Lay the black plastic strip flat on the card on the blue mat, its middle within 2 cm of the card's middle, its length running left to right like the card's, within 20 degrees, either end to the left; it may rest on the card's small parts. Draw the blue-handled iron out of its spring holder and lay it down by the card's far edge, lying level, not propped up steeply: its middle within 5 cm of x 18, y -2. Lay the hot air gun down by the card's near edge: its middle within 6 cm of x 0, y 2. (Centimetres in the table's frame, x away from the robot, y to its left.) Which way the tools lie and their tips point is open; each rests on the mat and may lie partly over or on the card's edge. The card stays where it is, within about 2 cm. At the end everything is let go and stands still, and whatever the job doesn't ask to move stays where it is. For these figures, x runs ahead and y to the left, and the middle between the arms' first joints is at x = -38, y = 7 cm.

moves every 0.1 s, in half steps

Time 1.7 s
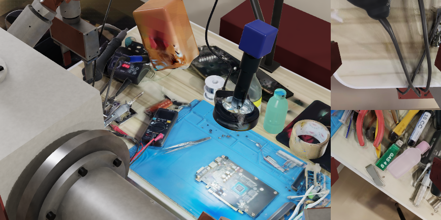C544 R582726388515596522599486496084e570715320 L439738538499600498573499431085e393715500

R499506508502504500500e494504501
R495522531506514499500e479514506
R490542559512528498500e460528513
R484556580518538497500e440538517
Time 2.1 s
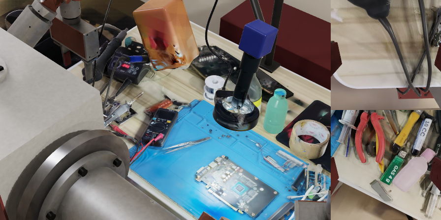C544 R581732397520595525597485478084e564719322 L439738538499600498573499431085e393715500

R476564592524544496500e424544518
R467566599528544495500e410546518
R459560599529542493500e404542519
R450546594531540492500e403538515
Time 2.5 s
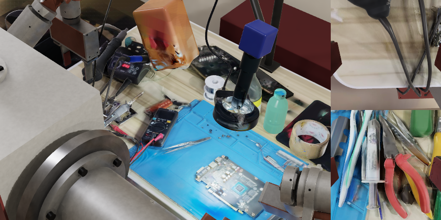C544 R575744417535587535582490444084e546728326 L439738538499600498573499431085e393715500

R446530585533532494500e409530512
R448518572530524495500e418522507
R457508554523516494500e436514507
R472502534513508496500e462508503
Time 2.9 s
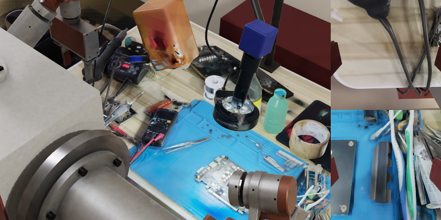C544 R565748431545577544571499430084e531732328 L439738538499600498573499431085e393715500

R488500512e486502501
hold
hold
hold
hold
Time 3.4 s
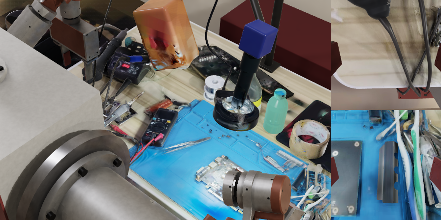C544 R565748432546577545571499429084e530732328 L439738538499600498573499431085e393715500

R504500501502500500460
R507502503502500500460
R507504503500500502460
R509504504500502502460
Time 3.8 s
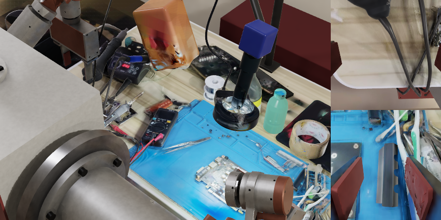C544 R566748432545577545571500429028e530732328 L439738538499600498573499431085e393715500

R511502504500502500463
R509502504500502500481
R509504504
R509504504
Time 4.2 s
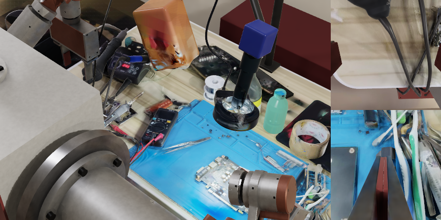C544 R568749433546577545570500428000e531732328 L439738538499600498573499431085e393715500

R507502503
R505502503
R502512502
R502522500
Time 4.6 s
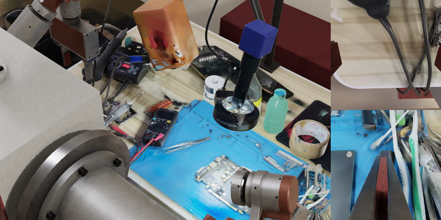C544 R569751434546577545570500428000e531732328 L439738538499600498573499431085e393715500

R502524500
R500522500
R498516500
R500512498
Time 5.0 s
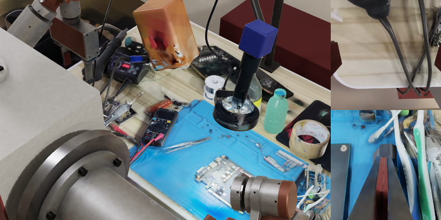C544 R569755434546577545570501428000e530732326 L439738538499600498573499431085e393715500

R500508500
R500506500
R500506498
R500506498
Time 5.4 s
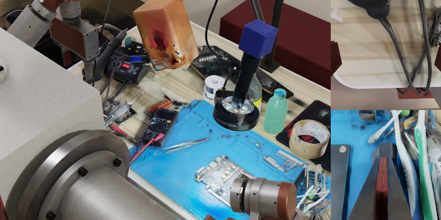C544 R569755434546576546570501428000e530732326 L439738538499600498573499431085e393715500

R496504501
R492504503
R491504504
R490502502
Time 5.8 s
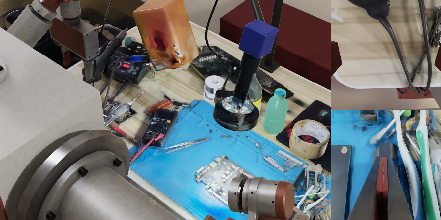C544 R569755435547576546570500428000e530732326 L439738538499600498573499431085e393715500

R488504502
R488504502
R492494501
R496486501
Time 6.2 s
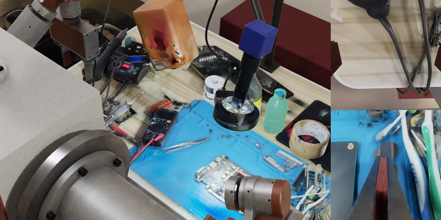C544 R567755435546576545569500428000e529733327 L439738538499600498573499431085e393715500

R500478498
R502472498e496500513
R502474498e494500511
R500488500
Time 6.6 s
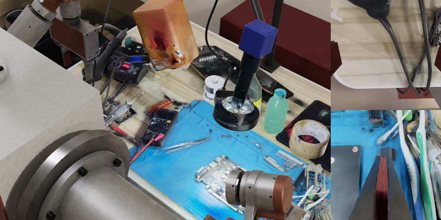C544 R566751434546577545570501428000e528732329 L439738538499600498573499431085e393715500

hold
hold
hold
R500502500500502500534
R498504500500502500534
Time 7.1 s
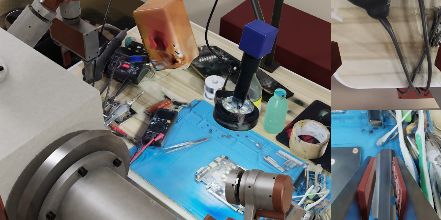C544 R567750435546577545569500428024e528732329 L439738538499600498573499431085e393715500

R498504498500502498520
R500504498
R500504500
R500506500
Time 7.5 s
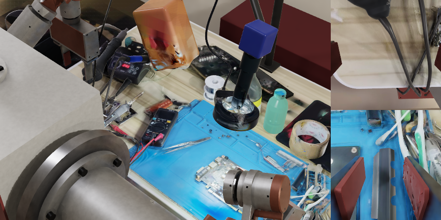C544 R567751434547576544569500427034e528732329 L439738538499600498573499431085e393715500

R500506500
R500506500
R500504500
R500506500
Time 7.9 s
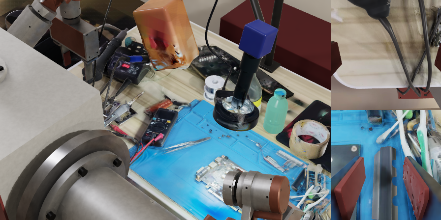C544 R566752435547576544569500427034e527733329 L439738538499600498573499431085e393715500

R500506500
R500506500
hold
hold
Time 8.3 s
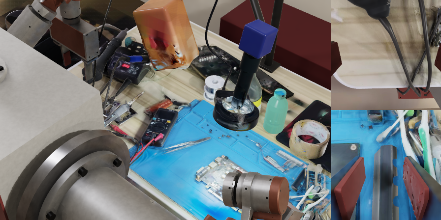C544 R566753435547576544569500427034e527733329 L439738538499600498573499431085e393715500

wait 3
R500502498
R499506496
R500506498
R500506498
R500506498
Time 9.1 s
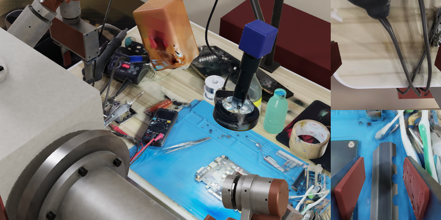C544 R566754434547576544569500427034e527733328 L439738538499600498573499431085e393715500

R500506498
R500506498
R500504498
R500504498
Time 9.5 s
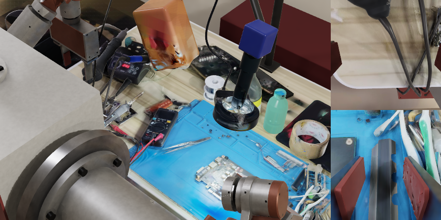C544 R566755434547576544569500427034e527733327 L439738538499600498573499431085e393715500

R500504500
R500504500
R500504500
R500506500
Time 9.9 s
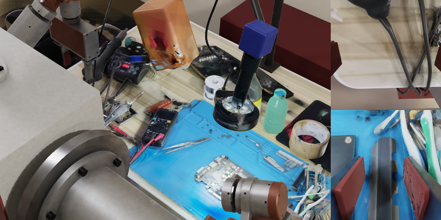C544 R566756434547576544569500427034e526733327 L439738538499600498573499431085e393715500

R500506500
R500504498
R500504498
hold
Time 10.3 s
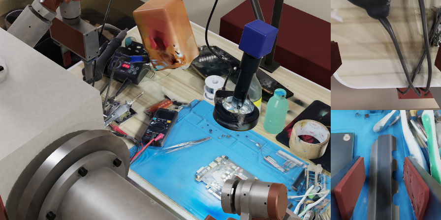C544 R566757434547576544569500427034e526733326 L439738538499600498573499431085e393715500

hold
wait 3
R500500500500500502495
R500500500500500502495
R500502500500500500491
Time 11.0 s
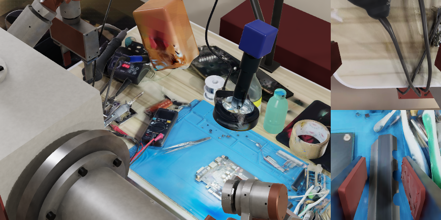C544 R566757434547576545569500427029e526733326 L439738538499600498573499431085e393715500

R500502500500500500491
R500500500500500500491
R500500500500500500491
R500500500500500500495
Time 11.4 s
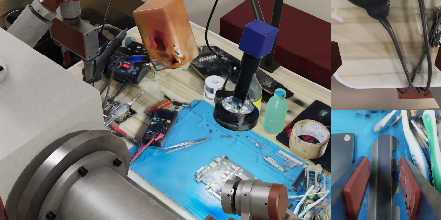C544 R566757434547576545569500427026e526733326 L439738538499600498573499431085e393715500

R500500500500500500495
R500500500500500500495
R500500500500500500506
hold
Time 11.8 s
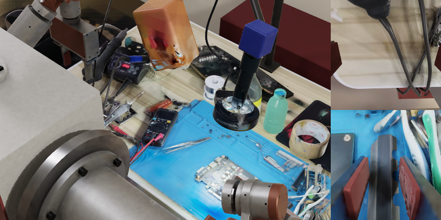C544 R566757434547576545569500427026e526733326 L439738538499600498573499431085e393715500

hold
R498488502
R497476505500496500500
R493474507500488500500
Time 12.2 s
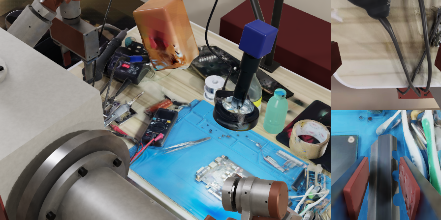C544 R565755434546577545570500429026e527733327 L439738538499600498573499431085e393715500

R490476510502480500500
R493484507502486500500
R490494510500480500500
R482498515502468502500
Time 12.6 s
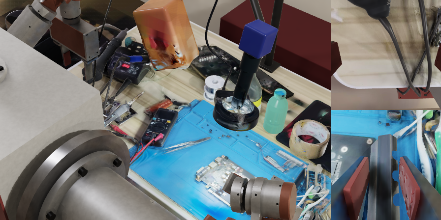C544 R562752436537576552581501441026e532732324 L439738538499600498573499431085e393715500

R482496515502464502500
R484496513502464500500
R484498515502464500500
R482500515502466500500
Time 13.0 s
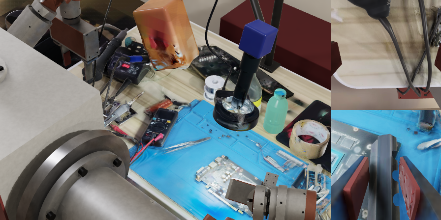C544 R559751439523576561593501463026e541730320 L439738538499600498573499431085e393715500

R482498515504466499500
R482496513502464502500
R484496513502464502500
R484496515502464500500
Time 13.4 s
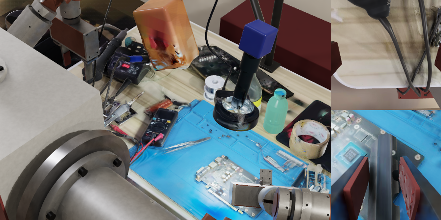C544 R554751443503574567600502493026e551727317 L439738538499600498573499431085e393715500

R482498515502466500500
R482496515502466500500
R482496515502464502500
R482496515502464502500
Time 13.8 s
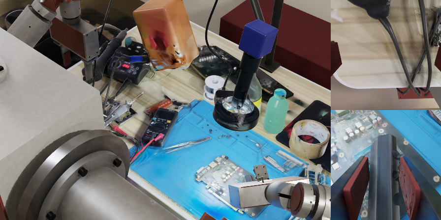C544 R550751446485574566598502520026e558723319 L439738538499600498573499431085e393715500

R482496515504466501500
R480496516504464499500
R482496515502466500500
R484496515500470502500
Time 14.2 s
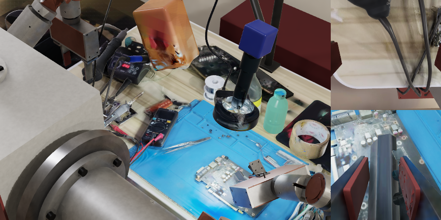C544 R546750449469572562589501545026e564720324 L439738538499600498573499431085e393715500

R488496510500480502500
R490496510502482500500
R488498510502478500500
R488498510500478502500
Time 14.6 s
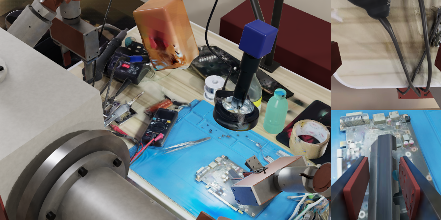C544 R543750451459572556581501558026e566718330 L439738538499600498573499431085e393715500

R493498505500486502500
R493500505502490500500
R493504505502488500500
R493504505500488500500
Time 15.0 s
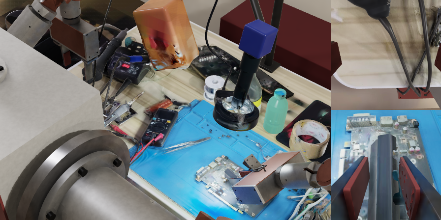C544 R542751452454571553575500566026e567717333 L439738538499600498573499431085e393715500

R493504505500488500500
R495504505500490500500
R496504503
R498504502
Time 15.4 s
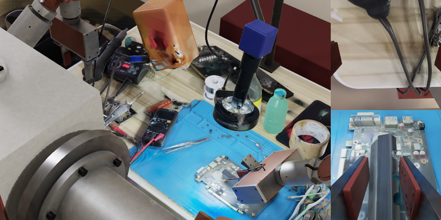C544 R541752452451572550572500570026e567716336 L439738538499600498573499431085e393715500

R500506502
R498506502500498500500
R498504500
R498504500502498500500
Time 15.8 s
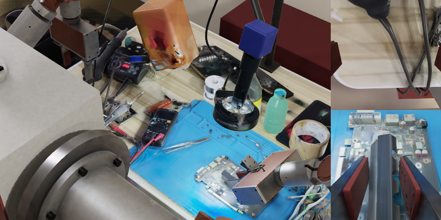C544 R541753452451572549571500570026e567716336 L439738538499600498573499431085e393715500

R500504502
R500502500
R500502500
R500504500
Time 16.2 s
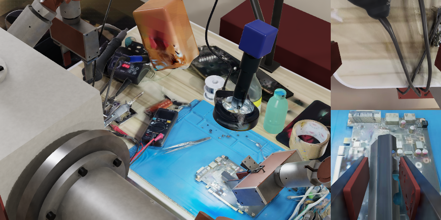C544 R541753453451571550570500571026e566716336 L439738538499600498573499431085e393715500

R500504500
R498506500
R498504502
R500504502
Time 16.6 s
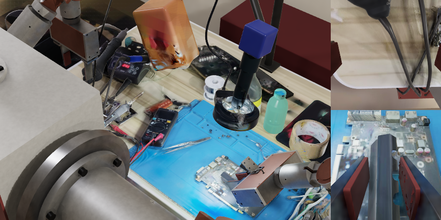C544 R541754453450571550570500571026e566717336 L439738538499600498573499431085e393715500

R500504500
hold
hold
hold
hold
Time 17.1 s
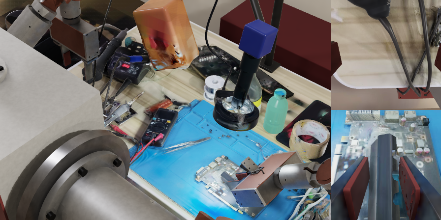C544 R541755453450571550571500571026e566717336 L439738538499600498573499431085e393715500

R500500500500498500514
R500500500500498500514
R500500500498500500506
hold
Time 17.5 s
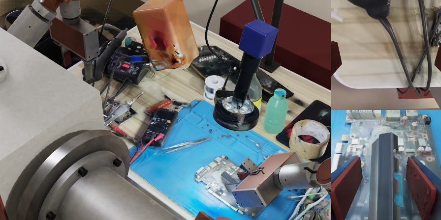C544 R541755453450571549570500571040e566717336 L439738538499600498573499431085e393715500

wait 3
R500498500
R500492500
R502488500
R506480497
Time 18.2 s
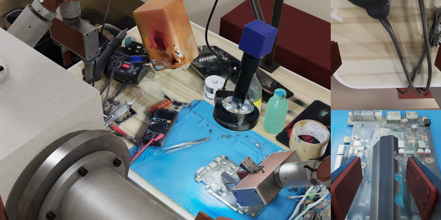C544 R541753452450572549570500572040e566716337 L439738538499600498573499431085e393715500

R509474492
R507478495
R507482495
R509480492
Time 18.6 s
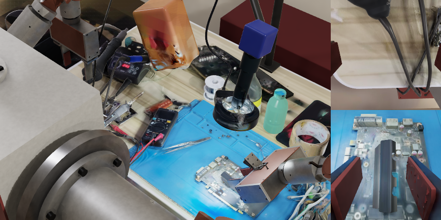C544 R542749451450572549570500572040e568715336 L439738538499600498573499431085e393715500

R507488495
R502496500
hold
hold
R508494490498502500500e505498493
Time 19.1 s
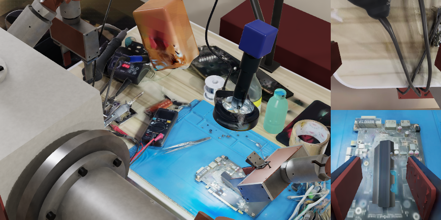C544 R543748451450572549570500571040e569715336 L439738538499600498573499431085e393715500

R527478469491508497500e517492481
R553460442484516493500e533480468
R575448417479522485500e545472455
R585444399474528482500e550466448
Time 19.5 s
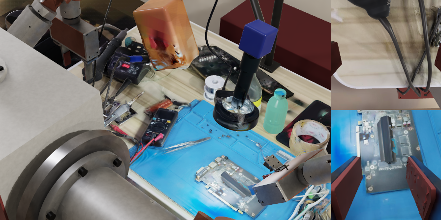C544 R554739436461581544579505561040e576710329 L439738538499600498573499431085e393715500

R589444395476532480500e549462446
R582450400480534479500e541464448
R566460417485530482500e531470458
R541476448490518488500e520482474
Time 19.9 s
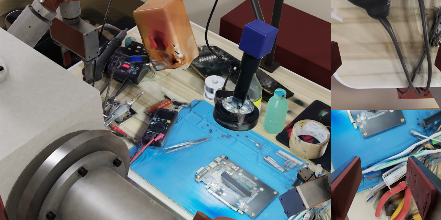C544 R569729418482590539591501541040e584704320 L439738538499600498573499431085e393715500

R517490481497506494500e509492492
R504498497
hold
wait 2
L507508503499498492500e495506493
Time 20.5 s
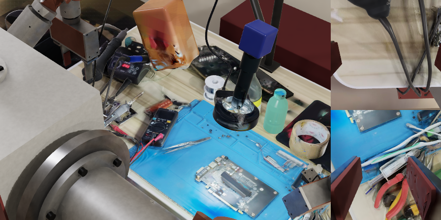C544 R570729416484591539592500539040e584703319 L439738538499600498573499431085e393715500

L521522513499496472500e477520476
L530532529501490451500e458536457
L523528549505484440500e447544441
L505514564512478441500e446540437
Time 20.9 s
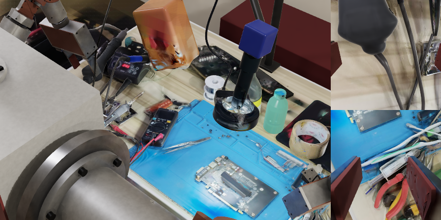C544 R570729416484591539592500539040e584703319 L445743547536593503573474437085e385722491

L487500563514476453500e451532444
L482496544511484472500e469520463
L491498518504494491500e487508484
hold
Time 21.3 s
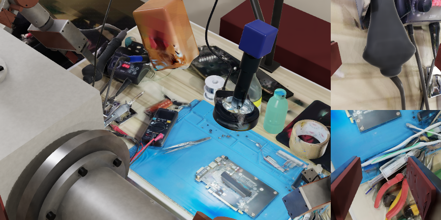C544 R570729416484591539592500540040e584703319 L442743554551585512573464442085e379726484

hold
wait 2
L500502500502496498493
L502504502502492498493
L505510503499482496500
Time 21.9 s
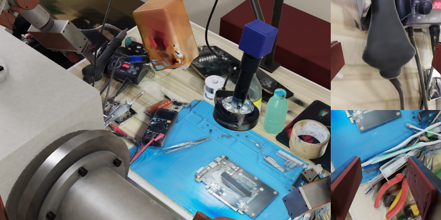C544 R570729416484591539592500540040e584703319 L443743554551584515576464445079e380727481

L505512505501476494500
L507516505503472491500
L507516505501472492500e530510442
L504510501499482494500e520506464
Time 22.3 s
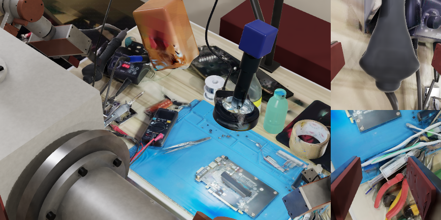C544 R570729416484591539592500540040e584703319 L444746555552582525582460460079e384729472

L507508503501490496500
L507512505502492498500
L507512503500492498500
L505508503500494498500
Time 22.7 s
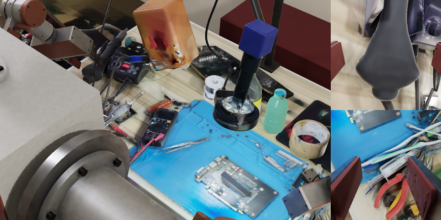C544 R570729416484591539592500540040e584703319 L446747556552580529584458464079e385729469

L505508505502494498500e489504494
L505508503e485504497
L502508502
L503506504500498500500
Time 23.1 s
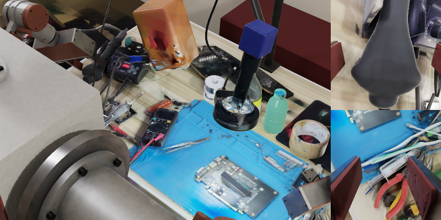C544 R570729416484591539592500540040e584703319 L447749557552580530584458466079e384730468

L503506504
L503506504
L502504502e482502503
L502504502500498500500e480504504
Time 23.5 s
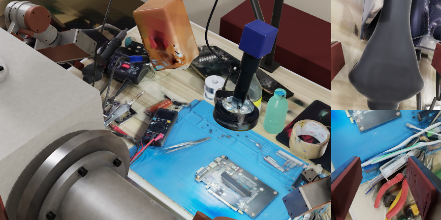C544 R570729416484591539592500540040e584703319 L448750557552580530584458467079e383730468

L500504502
L500502502
L500504502
L502504502
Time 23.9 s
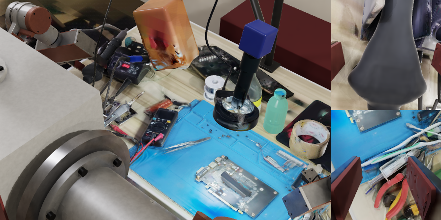C544 R570729416484591539592500540040e584703319 L448751558552580530584458467079e382730469

L502504502
Le488502502
L502502502e486502502
hold
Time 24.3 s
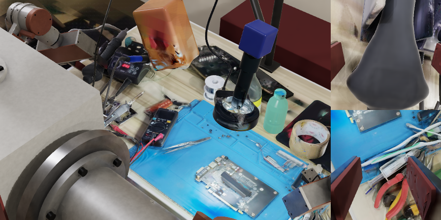C544 R570729416484591539592500540040e584703319 L448751558552580531585458467079e380730469

L500502502
L500504502
L502504502
hold
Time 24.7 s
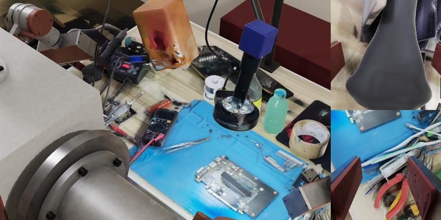C544 R570729416484591539592500540040e584703319 L448752558552580530585458467079e380730469

hold
hold
hold
L500500500500498500460
L500500500500498500460
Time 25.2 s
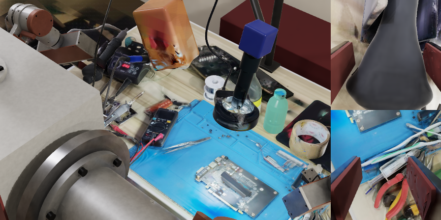C544 R570729416484591539592500540040e584703319 L448752558552580531585458468059e380730469

L500500500500500500460
L500500500500500500460
L500500500500500500460
L500500500500500500460
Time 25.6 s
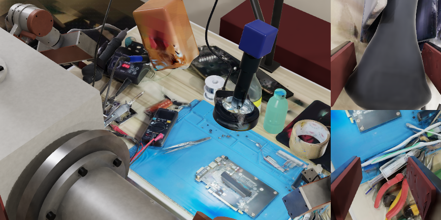C544 R570729416484591539592500540040e584703319 L448752558552580531585458468057e380730469

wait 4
L498488500500500498490
L496476499
L496482499500502498490
L496480501
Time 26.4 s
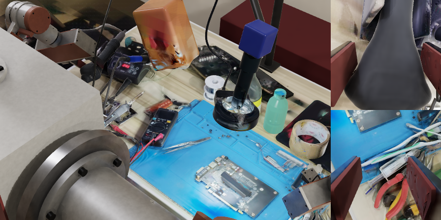C544 R570729416484591539592500540040e584703319 L448750557552580529584457468056e380730470

L496474501499502496490
L496470501
L496470499499502496490
L496470499
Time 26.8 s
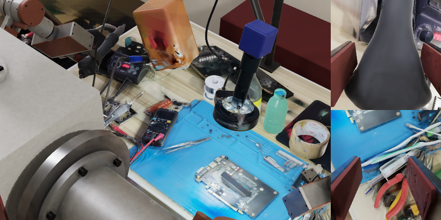C544 R570729416484591539592500540040e584703319 L447744557555579528583455467056e380729473

L496484501
L496482501500502498490
L496476501
L498480500500502498490
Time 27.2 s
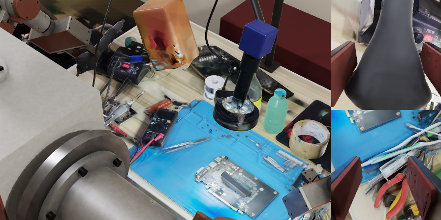C544 R570729416484591539592500540040e584703319 L446741557556579527582454466056e380729475

L500492500
Le512498498
Le512498498
hold
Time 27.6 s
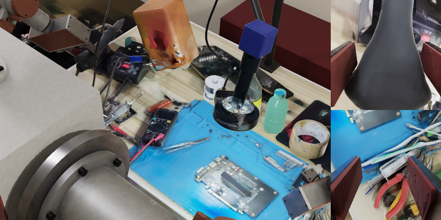C544 R570729416484591539592500540040e584703319 L446740557556578527581453466056e381728475

L500498500e499498506
L500494498498506500490e495496515
L497488496496512501490e489492530
L495482495494516501490e480488546
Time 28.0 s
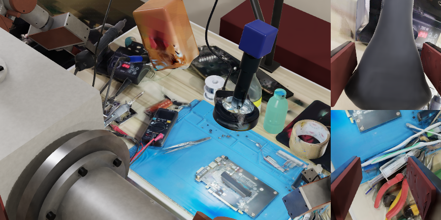C544 R570729416484591539592500540040e584703319 L446738556557579521579453462056e379727480

L493476493494522503490e474484558
L486470490495526505490e467478567
L477462488493530505490e463470574
L467454488493534505490e457464579
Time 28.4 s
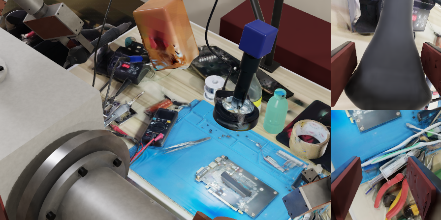C544 R570729416484591539592500540040e584703319 L442731553557582505572453449056e372722494

L457448485493536505490e454456582
L446442481493536507490e449450580
L436436481494538509490e447442581
L425430481494538509490e447436579
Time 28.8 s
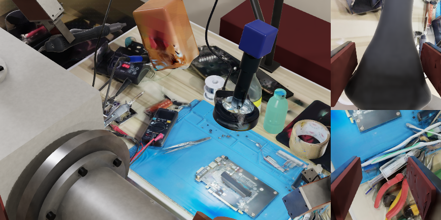C544 R570729416484591539592500540040e584703319 L430719549552584485557453433056e362711510

L417426480496538509490e446432571
L411424479496538511490e445430565
L409422482496534511490e447428558
L409424482497532509490e448430548
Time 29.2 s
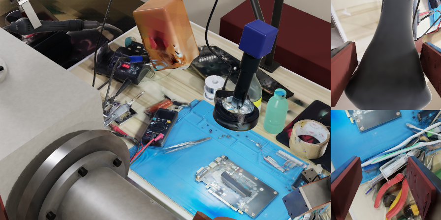C544 R570729416484591539592500540040e584703319 L411703544539587470541454421055e351697523

L412430483499530508490e450434539
L418436484499528508490e457440532
L428442486499524506490e464448525
L441452488499518504490e471456517
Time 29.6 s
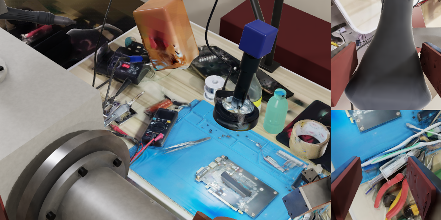C544 R570729416484591539592500540040e584703319 L397692541529588463528455415055e343686529

L456466492499512504490e478468512
L475480496500508502490e487480506
L490492500e494492503
hold
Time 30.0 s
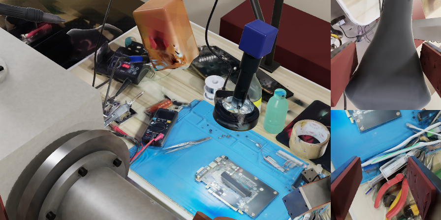C544 R570729416484591539592500540040e584703319 L391687540525589461523455414055e339682531

hold
hold
hold
hold
L509504496500502500490e504500501
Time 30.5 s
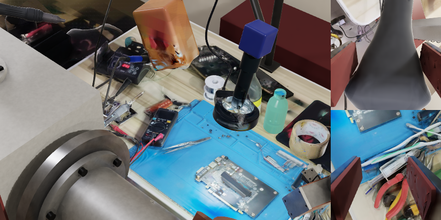C544 R570729416484591539592500540040e584703319 L391687540525589461523455414055e340682531

L534512484500510498490e513504502
L565522466499522496490e525508504
L592532445499534492490e536510506
L610538421496542491490e546514506
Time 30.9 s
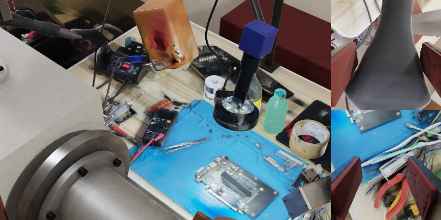C544 R570729416484591539592500540040e584703319 L406692531520587455505453412055e345684532

L616542398494546489490e554516507
L612542378493550485490e558516504
L599540364491550485490e559516502
L584534357489548486490e561516499
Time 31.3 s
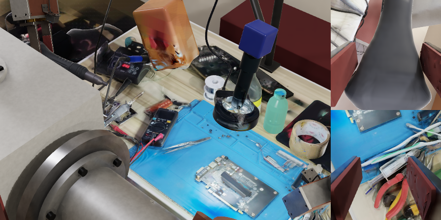C544 R570729416484591539592500540040e584703319 L428701505510582444469450419055e357687533

L565526362489544486490e557514498
L543518378489538486490e548512497
L525510404490530490490e536508498
L514506441493518495490e524504498
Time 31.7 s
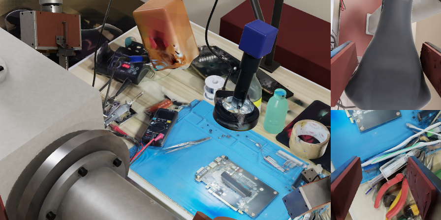C544 R570729416484591539592500540040e584703319 L436705482502578437446448434055e366689532

L506502479498506498490e510502498
hold
hold
hold
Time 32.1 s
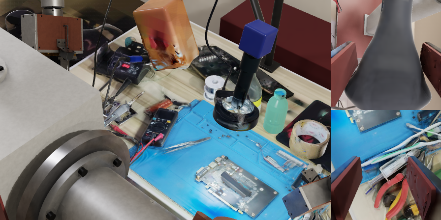C544 R570729416484591539592500540040e584703319 L436705480501577436445447435055e367689532

hold
hold
L504504499e502504498
L513516496504500497490e510514490
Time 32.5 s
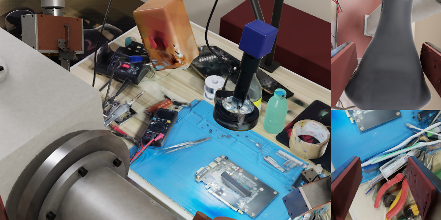C544 R570729416484591539592500540040e584703319 L437706480502578437445448435055e368690531

L527532491505500495490e520530478
L540546487507502493490e531544468
L551556481508502490490e539554456
L560562473510500488490e543562444
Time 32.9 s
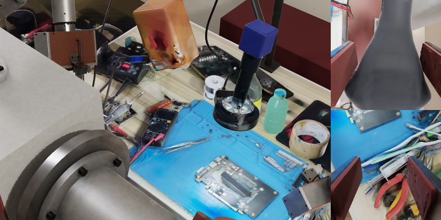C544 R570729416484591539592500540040e584703319 L447716477507581442441456432055e375699524

L565566468510500488490e546568431
L571566463510498486490e549570420
L574562458512496486490e549568412
L575554454512496486490e550562404
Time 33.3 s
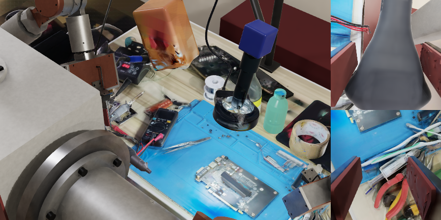C544 R570729416484591539592500540040e584703319 L462729470516585450438469428055e385713507

L573544452512496486490e549558398
L569536453512494486490e544550396
L563528456510492486490e538542398
L556518461508490488490e535534400
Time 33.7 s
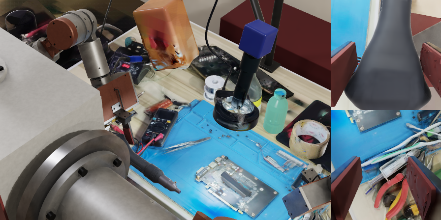C544 R570729416484591539592500540040e584703319 L476736461527587458440482422055e394723486

L549512465508490490490e532526409
L539506471506492491490e526518420
L531502478505492493490e520512433
L521500484503494495490e516506452
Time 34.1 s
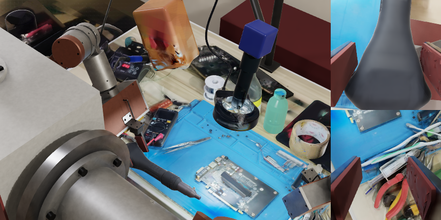C544 R570729416484591539592500540040e584703319 L484738456535587464444489418055e399726471

L512500490e509502472
L505500495e504500489
hold
hold
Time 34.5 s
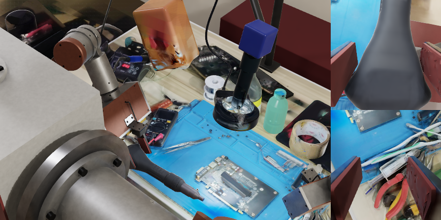C544 R570729416484591539592500540040e584703319 L485737455535587465444490418055e400727468

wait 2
L508508501504500501490
L516514499508502501490
L520516498510504500490e499492539
L520518500510506500490e499488549
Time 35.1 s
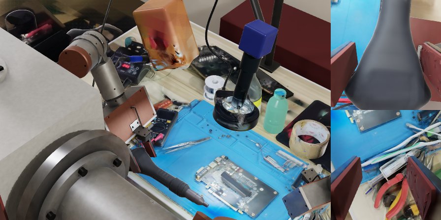C544 R570729416484591539592500540040e584703319 L488740455535588468443493418055e400726471

L521518502510506500490
L522516500508504501490
L520516500508504501490
L510508500506502501490e503490526
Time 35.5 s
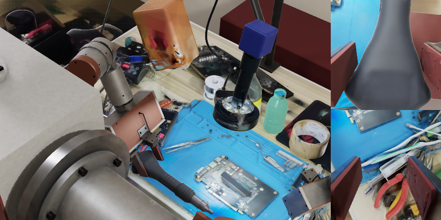C544 R570729416484591539592500540040e584703319 L492744455533590473440498420055e402724475

L510508500504502501490e501492528
L513514502506504499490
L512516500506502499490
L510514500504502501490
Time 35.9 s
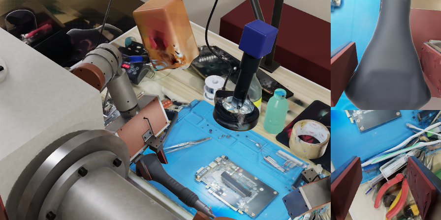C544 R570729416484591539592500540040e584703319 L494747455532592476439501421055e403723478

L510512500504502501490
L510510500
L510508500504502499490
L508506501
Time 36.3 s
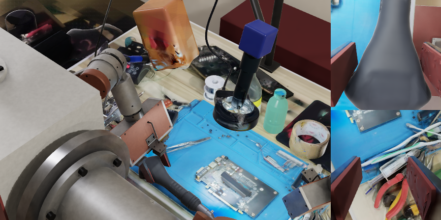C544 R570729416484591539592500540040e584703319 L496749455532592478438503422055e403723478

L508508499502502500490
L504504499
L502504502
L504506501
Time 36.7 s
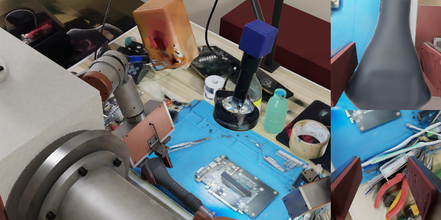C544 R570729416484591539592500540040e584703319 L497750455532592478437504422055e404723478

L504506499502500502490
L504506499
L504504499
L502504502
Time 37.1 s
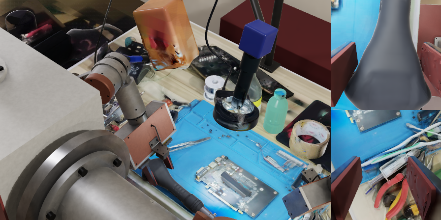C544 R570729416484591539592500540040e584703319 L498751455531593479437504423055e404722478

L502504502
L502504500502502500490
L502504500
L502504500
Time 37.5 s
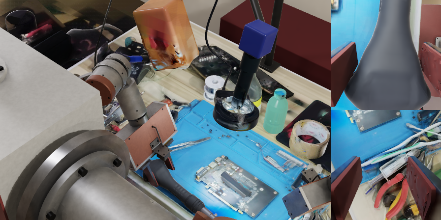C544 R570729416484591539592500540040e584703319 L498751454532593480436505423055e404722478

L502504500
L502504502
L502504502
hold
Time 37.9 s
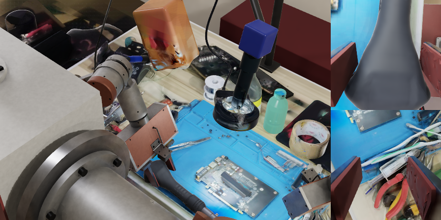C544 R570729416484591539592500540040e584703319 L499752454532593480436505423055e404722478

L500504500
L500504500
L500504500
hold
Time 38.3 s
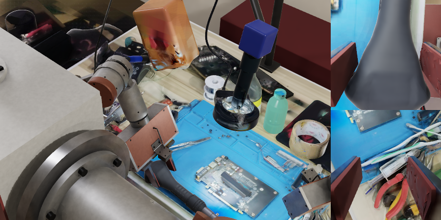C544 R570729416484591539592500540040e584703319 L499753455532593480436505423055e404722478

hold
hold
hold
L500500500500500500530
L500500500500500500530
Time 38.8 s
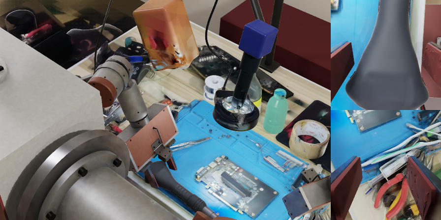C544 R570729416484591539592500540040e584703319 L499753455532593480436505423072e404722478

L500500500500500500522
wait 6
L500498500
L500496500
L496486503498498498500
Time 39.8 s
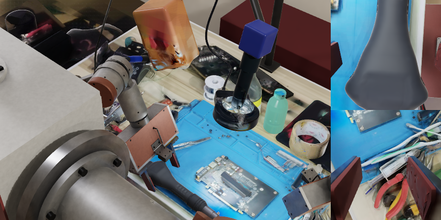C544 R570729416484591539592500540040e584703319 L499752455532593480436505423084e404723478

L493476505
L492480503498498498500
L492482501496496499500
L491478504494496499500
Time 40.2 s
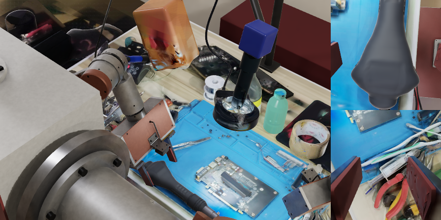C544 R570729416484591539592500540040e584703319 L497748456533592478438504422084e404723478

L489474504494496499500
L489474504496496499500
L491478504496496499500
L491478504496496499500
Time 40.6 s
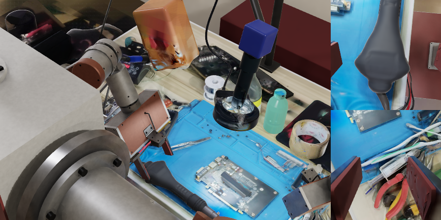C544 R570729416484591539592500540040e584703319 L495743456535591476440501420084e403723479

L489476504496496499500
L492482501e495496517
L498494500e497496517
hold
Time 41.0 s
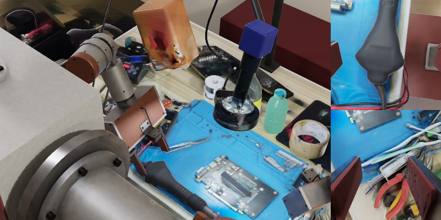C544 R570729416484591539592500540040e584703319 L493741457535590475442500419084e403722480

hold
hold
L499496508500498500500e500496510
L496484535503490504500e501484538
L490470571509482506500e505464574
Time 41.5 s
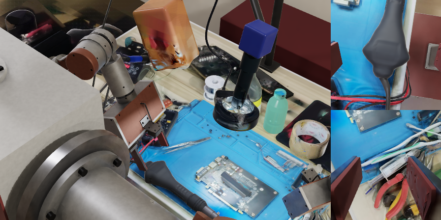C544 R570729416484591539592500540040e584703319 L493740459535591476445500417084e403721484

L486452602514476508500e503444605
L480436626516468507500e500422626
L472422639519462507500e494404633
L465412644521460506500e489388630
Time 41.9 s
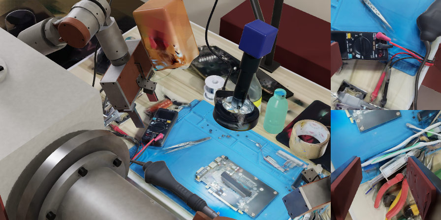C544 R570729416484591539592500540040e584703319 L488725488533595497470508405084e402703511

L460402639519458505500e483380619
L458402627518458501500e476382602
L460410607516462499500e474394580
L466428579512470498500e478418557
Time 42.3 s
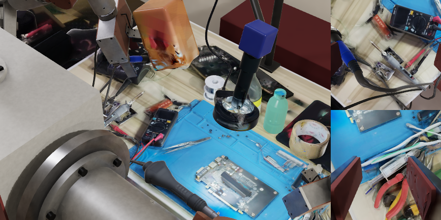C544 R570729416484591539592500540040e584703319 L479706512529594518499519402084e399681531

L478454547508484499500e483450531
L491482518504494499500e494480511
L499496504
hold
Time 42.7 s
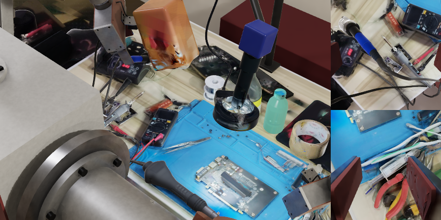C544 R570729416484591539592500540040e584703319 L477702516529593521504521402084e397676534

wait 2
L503502504498494500500e504504497
L506506511497478496500e508516488
L510512521496460491500e515532479
L511518526494444489500e521544468
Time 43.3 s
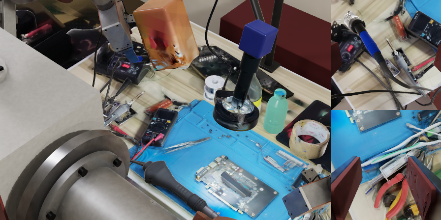C544 R570729416484591539592500540040e584703319 L479703520528592526526518405084e399680531

L509524529492434487500e525550461
L503528528492430487500e525552457
L496530525492430489500e522550455
L493528518492438489500e521544458
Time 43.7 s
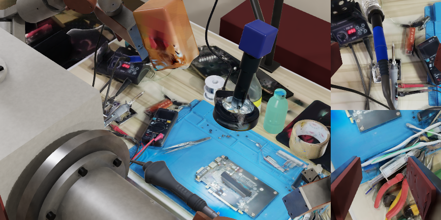C544 R570729416484591539592500540040e584703319 L479709526521592533572508431084e404690523

L492524512494452491500e514536465
L493516507497472496500e508522478
L498506500500490500500e504508491
hold
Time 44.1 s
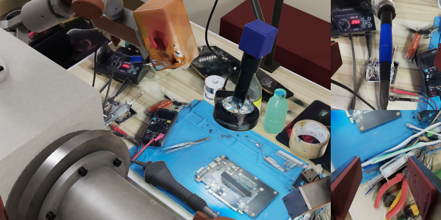C544 R570729416484591539592500540040e584703319 L478711527518592535583505445084e405694519

hold
hold
hold
L501510504500500500460
L501518508500500498460
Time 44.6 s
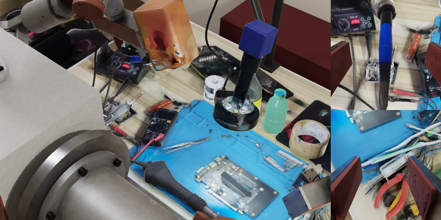C544 R570729416484591539592500540040e584703319 L478713527518592535583505445057e405694518

L501516508500498500472
L501516508500498500489
L503516508500500500495
L501516506
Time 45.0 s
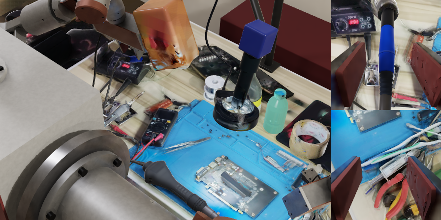C544 R570729416484591539592500540040e584703319 L479715529518592535584505446040e403695518

L501514506e496514491
L501512506e498514488
L503512504
L503510504
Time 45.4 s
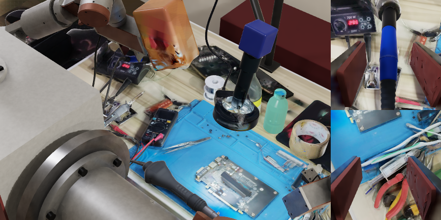C544 R570729416484591539592500540040e584703319 L479718530517592535584505446039e403698517

L501510504
L500510502
L500508502
L501506504
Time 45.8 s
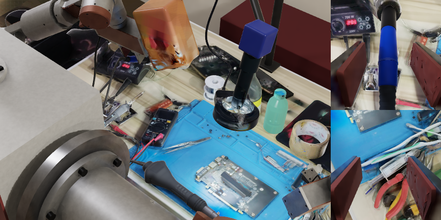C544 R570729416484591539592500540040e584703319 L479720531518592535584505446039e402698517

L501506504
L500506502
L500504502
L500504502
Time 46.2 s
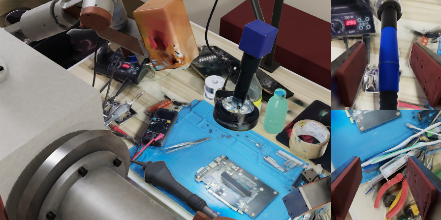C544 R570729416484591539592500540040e584703319 L479721531517592535584505446039e401699517

L500504502e501508492
L500504502e501510492
L502506500
L500506502
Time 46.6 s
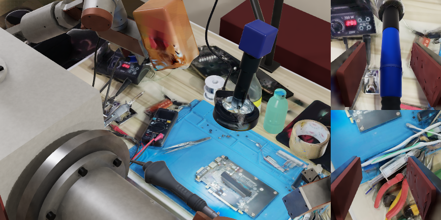C544 R570729416484591539592500540040e584703319 L479722532517592535584505446039e401700516

L500504502500498498500
L500504502
L500504502
L500504502
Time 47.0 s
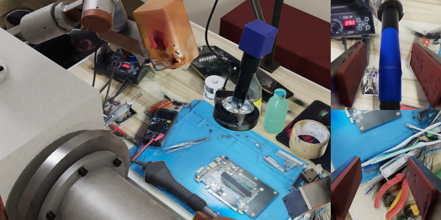C544 R570729416484591539592500540040e584703319 L480723532518592535584504446039e401700516

hold
hold
hold
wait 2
L500502500500500500461
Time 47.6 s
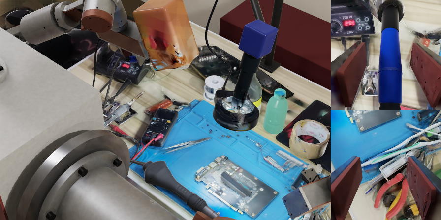C544 R570729416484591539592500540040e584703319 L480723532518592535584504446029e401700516

L500502500500500500461
L500500500500500500480
L500500500500500502483
L500500500500500500483
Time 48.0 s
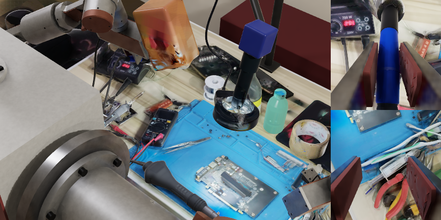C544 R570729416484591539592500540040e584703319 L480723532518592535584504446018e401700516

L500500500500500500483
hold
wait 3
L494494491
L489488484
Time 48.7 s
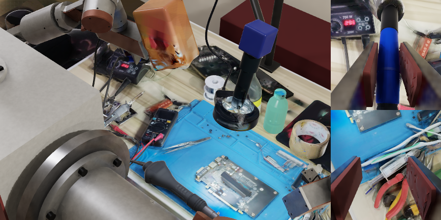C544 R570729416484591539592500540040e584703319 L479723531517592536584505446018e401700515

L492490487
L493490485
L489486482
L488484480
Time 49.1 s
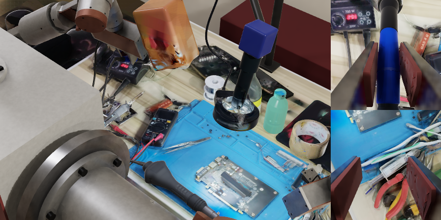C544 R570729416484591539592500540040e584703319 L476720528517592536584505446018e401701515

L488486480
L488486480
L488486480
L489484482498500500490
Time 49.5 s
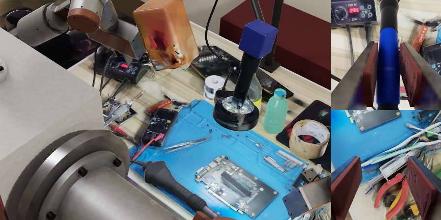C544 R570729416484591539592500540040e584703319 L474717524517592535584505446018e403701513

L489482482e516504485
L489482482498500500490e518504485
L490482479496500503490
L490482479
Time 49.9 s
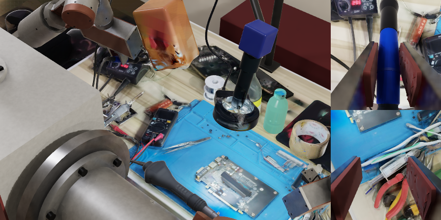C544 R570729416484591539592500540040e584703319 L471714520515593534584506447018e406701511

L491480481
L492486487498502500490
L494484489494502503490
L492478487492500503490
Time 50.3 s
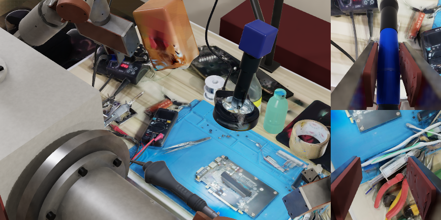C544 R570729416484591539592500540040e584703319 L469711517515594532584505446018e409701510

L494474487492500503490e518478511
L494474487493500505490e517474515
L494474489495500505490
L494476491492500503490
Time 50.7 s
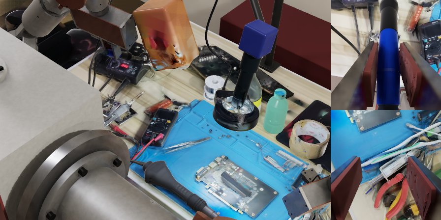C544 R570729416484591539592500540040e584703319 L468705514512596526584505446018e413696512

L496478491492500503490
L499486494e505480515
L500496498e495484517
hold
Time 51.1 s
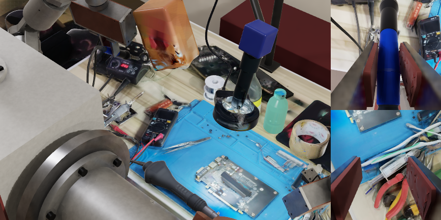C544 R570729416484591539592500540040e584703319 L467702513510597524584505446018e414693513

hold
hold
L502500500498502500490e500500500
L508508497496508501490e496502501
L515516493496516499490e492508499
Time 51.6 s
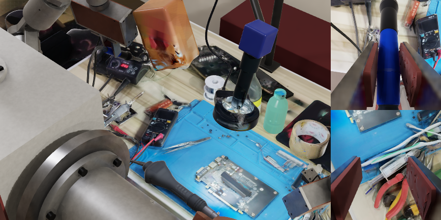C544 R570729416484591539592500540040e584703319 L468703513511597522581504442018e414694513

L522524488493524497490e486514499
L528530485491530496490e481518497
L531534482489536494490e477522496
L533538482490540492490e473524497
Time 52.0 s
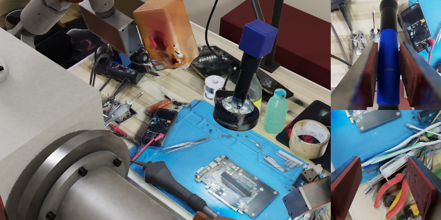C544 R570729416484591539592500540040e584703319 L474708510518597513567498426018e411697513

L537540479490542490490e469526495
L539540479490544488490e468526494
L541538478493544483490e466526494
L541536478494544481490e464528492
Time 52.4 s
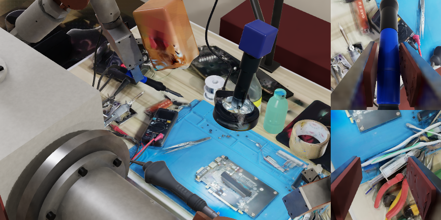C544 R570729416484591539592500540040e584703319 L483716505530595500538487408018e404702511

L539534479496544480490e464526492
L537530481498542478490e464524492
L534528486498538476490e462524491
L533524490500534476490e464522490
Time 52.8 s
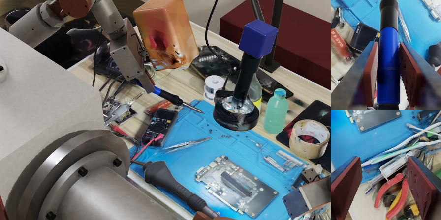C544 R570729416484591539592500540040e584703319 L491722501544589486504483402018e396707510

L529520493504532477490e468520492
L526516495506528477490e470518491
L522514498504522479490e472516493
L518512501505518483490e477512494
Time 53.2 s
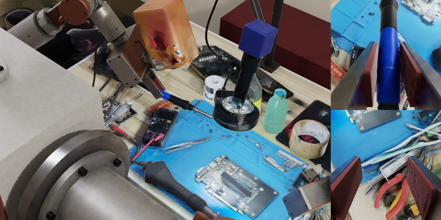C544 R570729416484591539592500540040e584703319 L497726500555580478478489403018e389711508

L514508501505516485490e481510495
L510504500502510489490e485508497
L506502501501504494490e491504497
Le496502499
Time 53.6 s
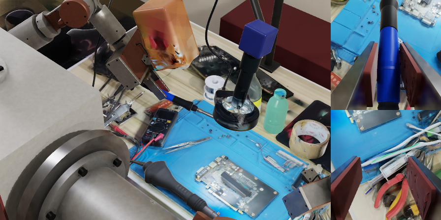C544 R570729416484591539592500540040e584703319 L499727500559577476472493404018e387713507

hold
hold
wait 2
L504504497500502500490e502500500
L519510491498508498490e512498498
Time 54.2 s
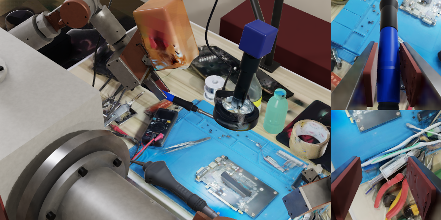C544 R570729416484591539592500540040e584703319 L500728500559577475470493405018e387713507

L539520481495516495490e523498494
L558526471495520493490e535496492
L571530463492524489490e547494488
L580532457489526486490e552490485
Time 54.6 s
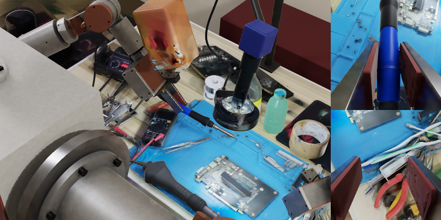C544 R570729416484591539592500540040e584703319 L510733494559573464456491410018e393712505

L585532454489526484490e558488483
L589530451489524482490e562484483
L589528451488520480490e564482480
L585528454490516479490e561480479
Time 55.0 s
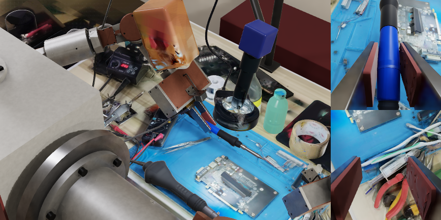C544 R570729416484591539592500540040e584703319 L531742483560560447438493422018e407709501

L580526457490512479490e557480480
L571524465493508483490e551480481
L561522469495504485490e545480482
L548518475498502486490e536484485
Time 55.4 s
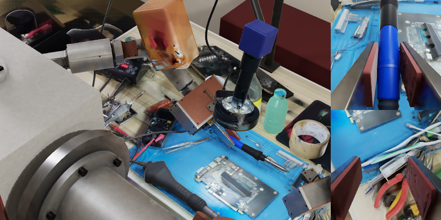C544 R570729416484591539592500540040e584703319 L544747477564549441433498426018e417705497

L534514484499500492490e526488489
L521508490e517492493
L509502494e508496497
hold
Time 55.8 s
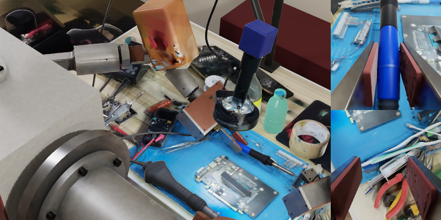C544 R570729416484591539592500540040e584703319 L548749475565548441433499425018e421703496

hold
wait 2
L495504505
L489510508502500502490
L489510508505500503490
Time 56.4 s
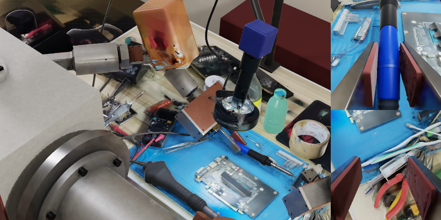C544 R570729416484591539592500540040e584703319 L547750476565549442433499425018e420703497

L489510508
L491510506503500504490e491494520
L494506503e493490519
L495504507
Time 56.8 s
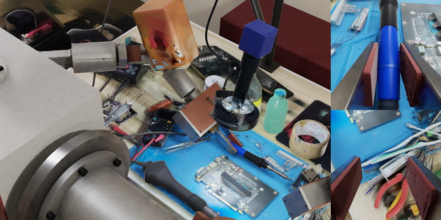C544 R570729416484591539592500540040e584703319 L545752477564551442433499425018e418703499

L495506505
L494506503502500502490
L494506503
L495506505
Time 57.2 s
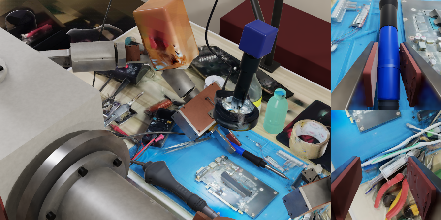C544 R570729416484591539592500540040e584703319 L544753478563552443433499425018e418703500

L495506505502500502490e495492515
L496504503e495490517
L495504505
L496504503
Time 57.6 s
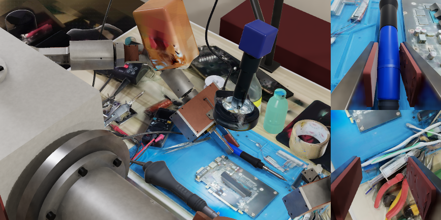C544 R570729416484591539592500540040e584703319 L543754478563553443433500425018e417702502

L496504503500500502490
L496504503
L498504502
L498504502
L498504500
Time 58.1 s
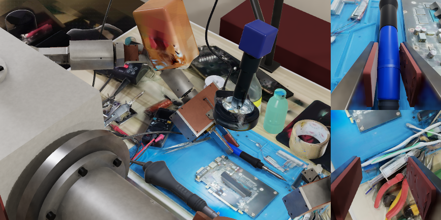C544 R570729416484591539592500540040e584703319 L543754478563553444433500425018e417702502

L498504500
L498504502e498494511
L498504502e498492511
L498504502
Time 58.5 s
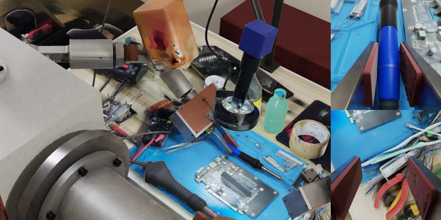C544 R570729416484591539592500540040e584703319 L543755478563553443433500426018e416701503

L498504500
hold
hold
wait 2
L500500500500500500514
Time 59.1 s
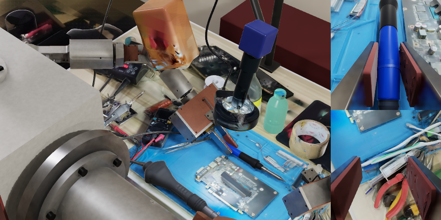C544 R570729416484591539592500540040e584703319 L543755479563553443433500426020e416701503

L500500500500500500508
hold
hold
hold
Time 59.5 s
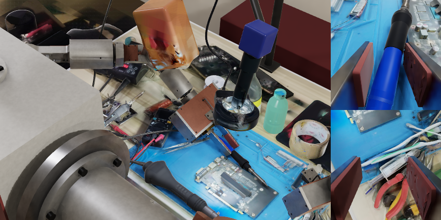C544 R570729416484591539592500540040e584703319 L543755479563553443433500426026e416701503

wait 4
L500498500
L500496500
L498490502
L496484503
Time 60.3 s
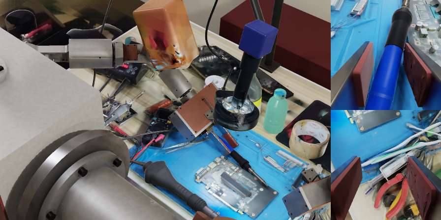C544 R570729416484591539592500540040e584703319 L542755479563553444434499425026e416701504

L494478503
L493474505
L491476506
L491476506
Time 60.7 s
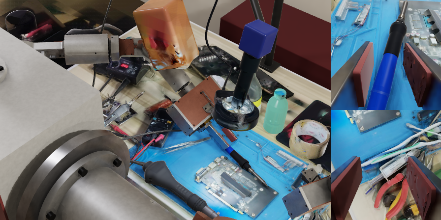C544 R570729416484591539592500540040e584703319 L541749480563553444434499425026e413701506

L491476506
L495488505
hold
hold
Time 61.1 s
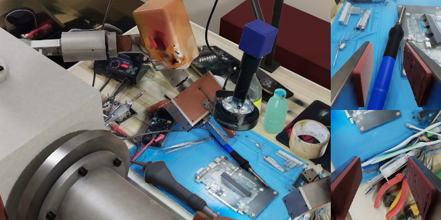C544 R570729416484591539592500540040e584703319 L540747480563553444434499425026e412701508

hold
L496498501e496500503
L488496502503498504500e489504504
L481494506505494507500e479508508
L471490509506492509500e470510512
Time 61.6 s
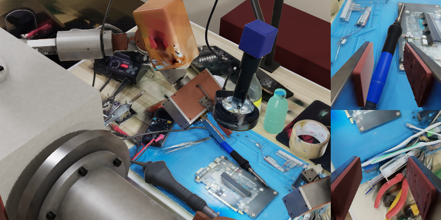C544 R570729416484591539592500540040e584703319 L538746481563556446435499424026e410701509

L464486513508490509500e462512513
L460480513508488509500e456514514
L457476512507486507500e452514515
L457470510507484505500e452512515
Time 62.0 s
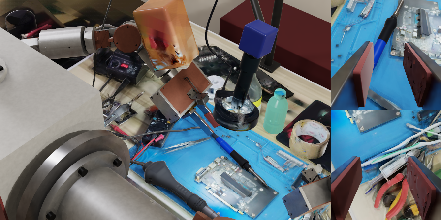C544 R570729416484591539592500540040e584703319 L529740484564563456444498417026e400704512

L457466508505482503500e452510513
L463466507502482502500e457508512
L466468504502486502500e465506508
L474474503502490500500e473504507
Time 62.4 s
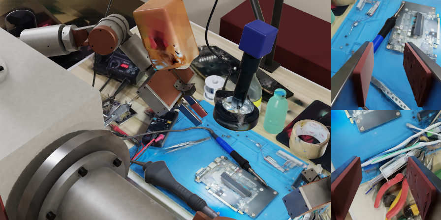C544 R570729416484591539592500540040e584703319 L522733484568564465455499411026e392706514

L484484503502494500500e482502503
L494496501e492502501
hold
hold
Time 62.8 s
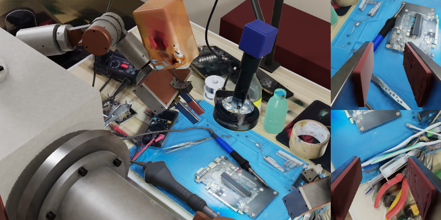C544 R570729416484591539592500540040e584703319 L520731484568565466456500410026e390706515

hold
hold
hold
hold
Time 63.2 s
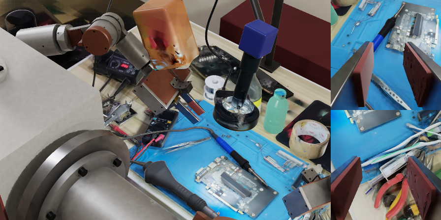C544 R570729416484591539592500540040e584703319 L520731484568565466456500410026e390706515

hold
hold
hold
hold
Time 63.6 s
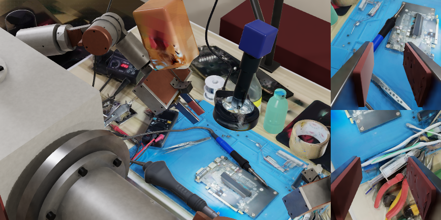C544 R570729416484591539592500540040e584703319 L520731484568565466456500410026e390706515

hold
hold
hold
hold
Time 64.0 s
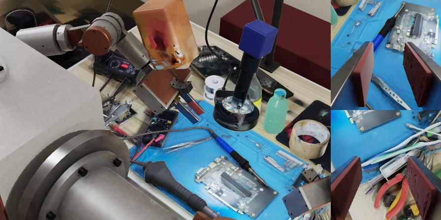C544 R570729416484591539592500540040e584703319 L520731484568565466456500410026e390706515

done
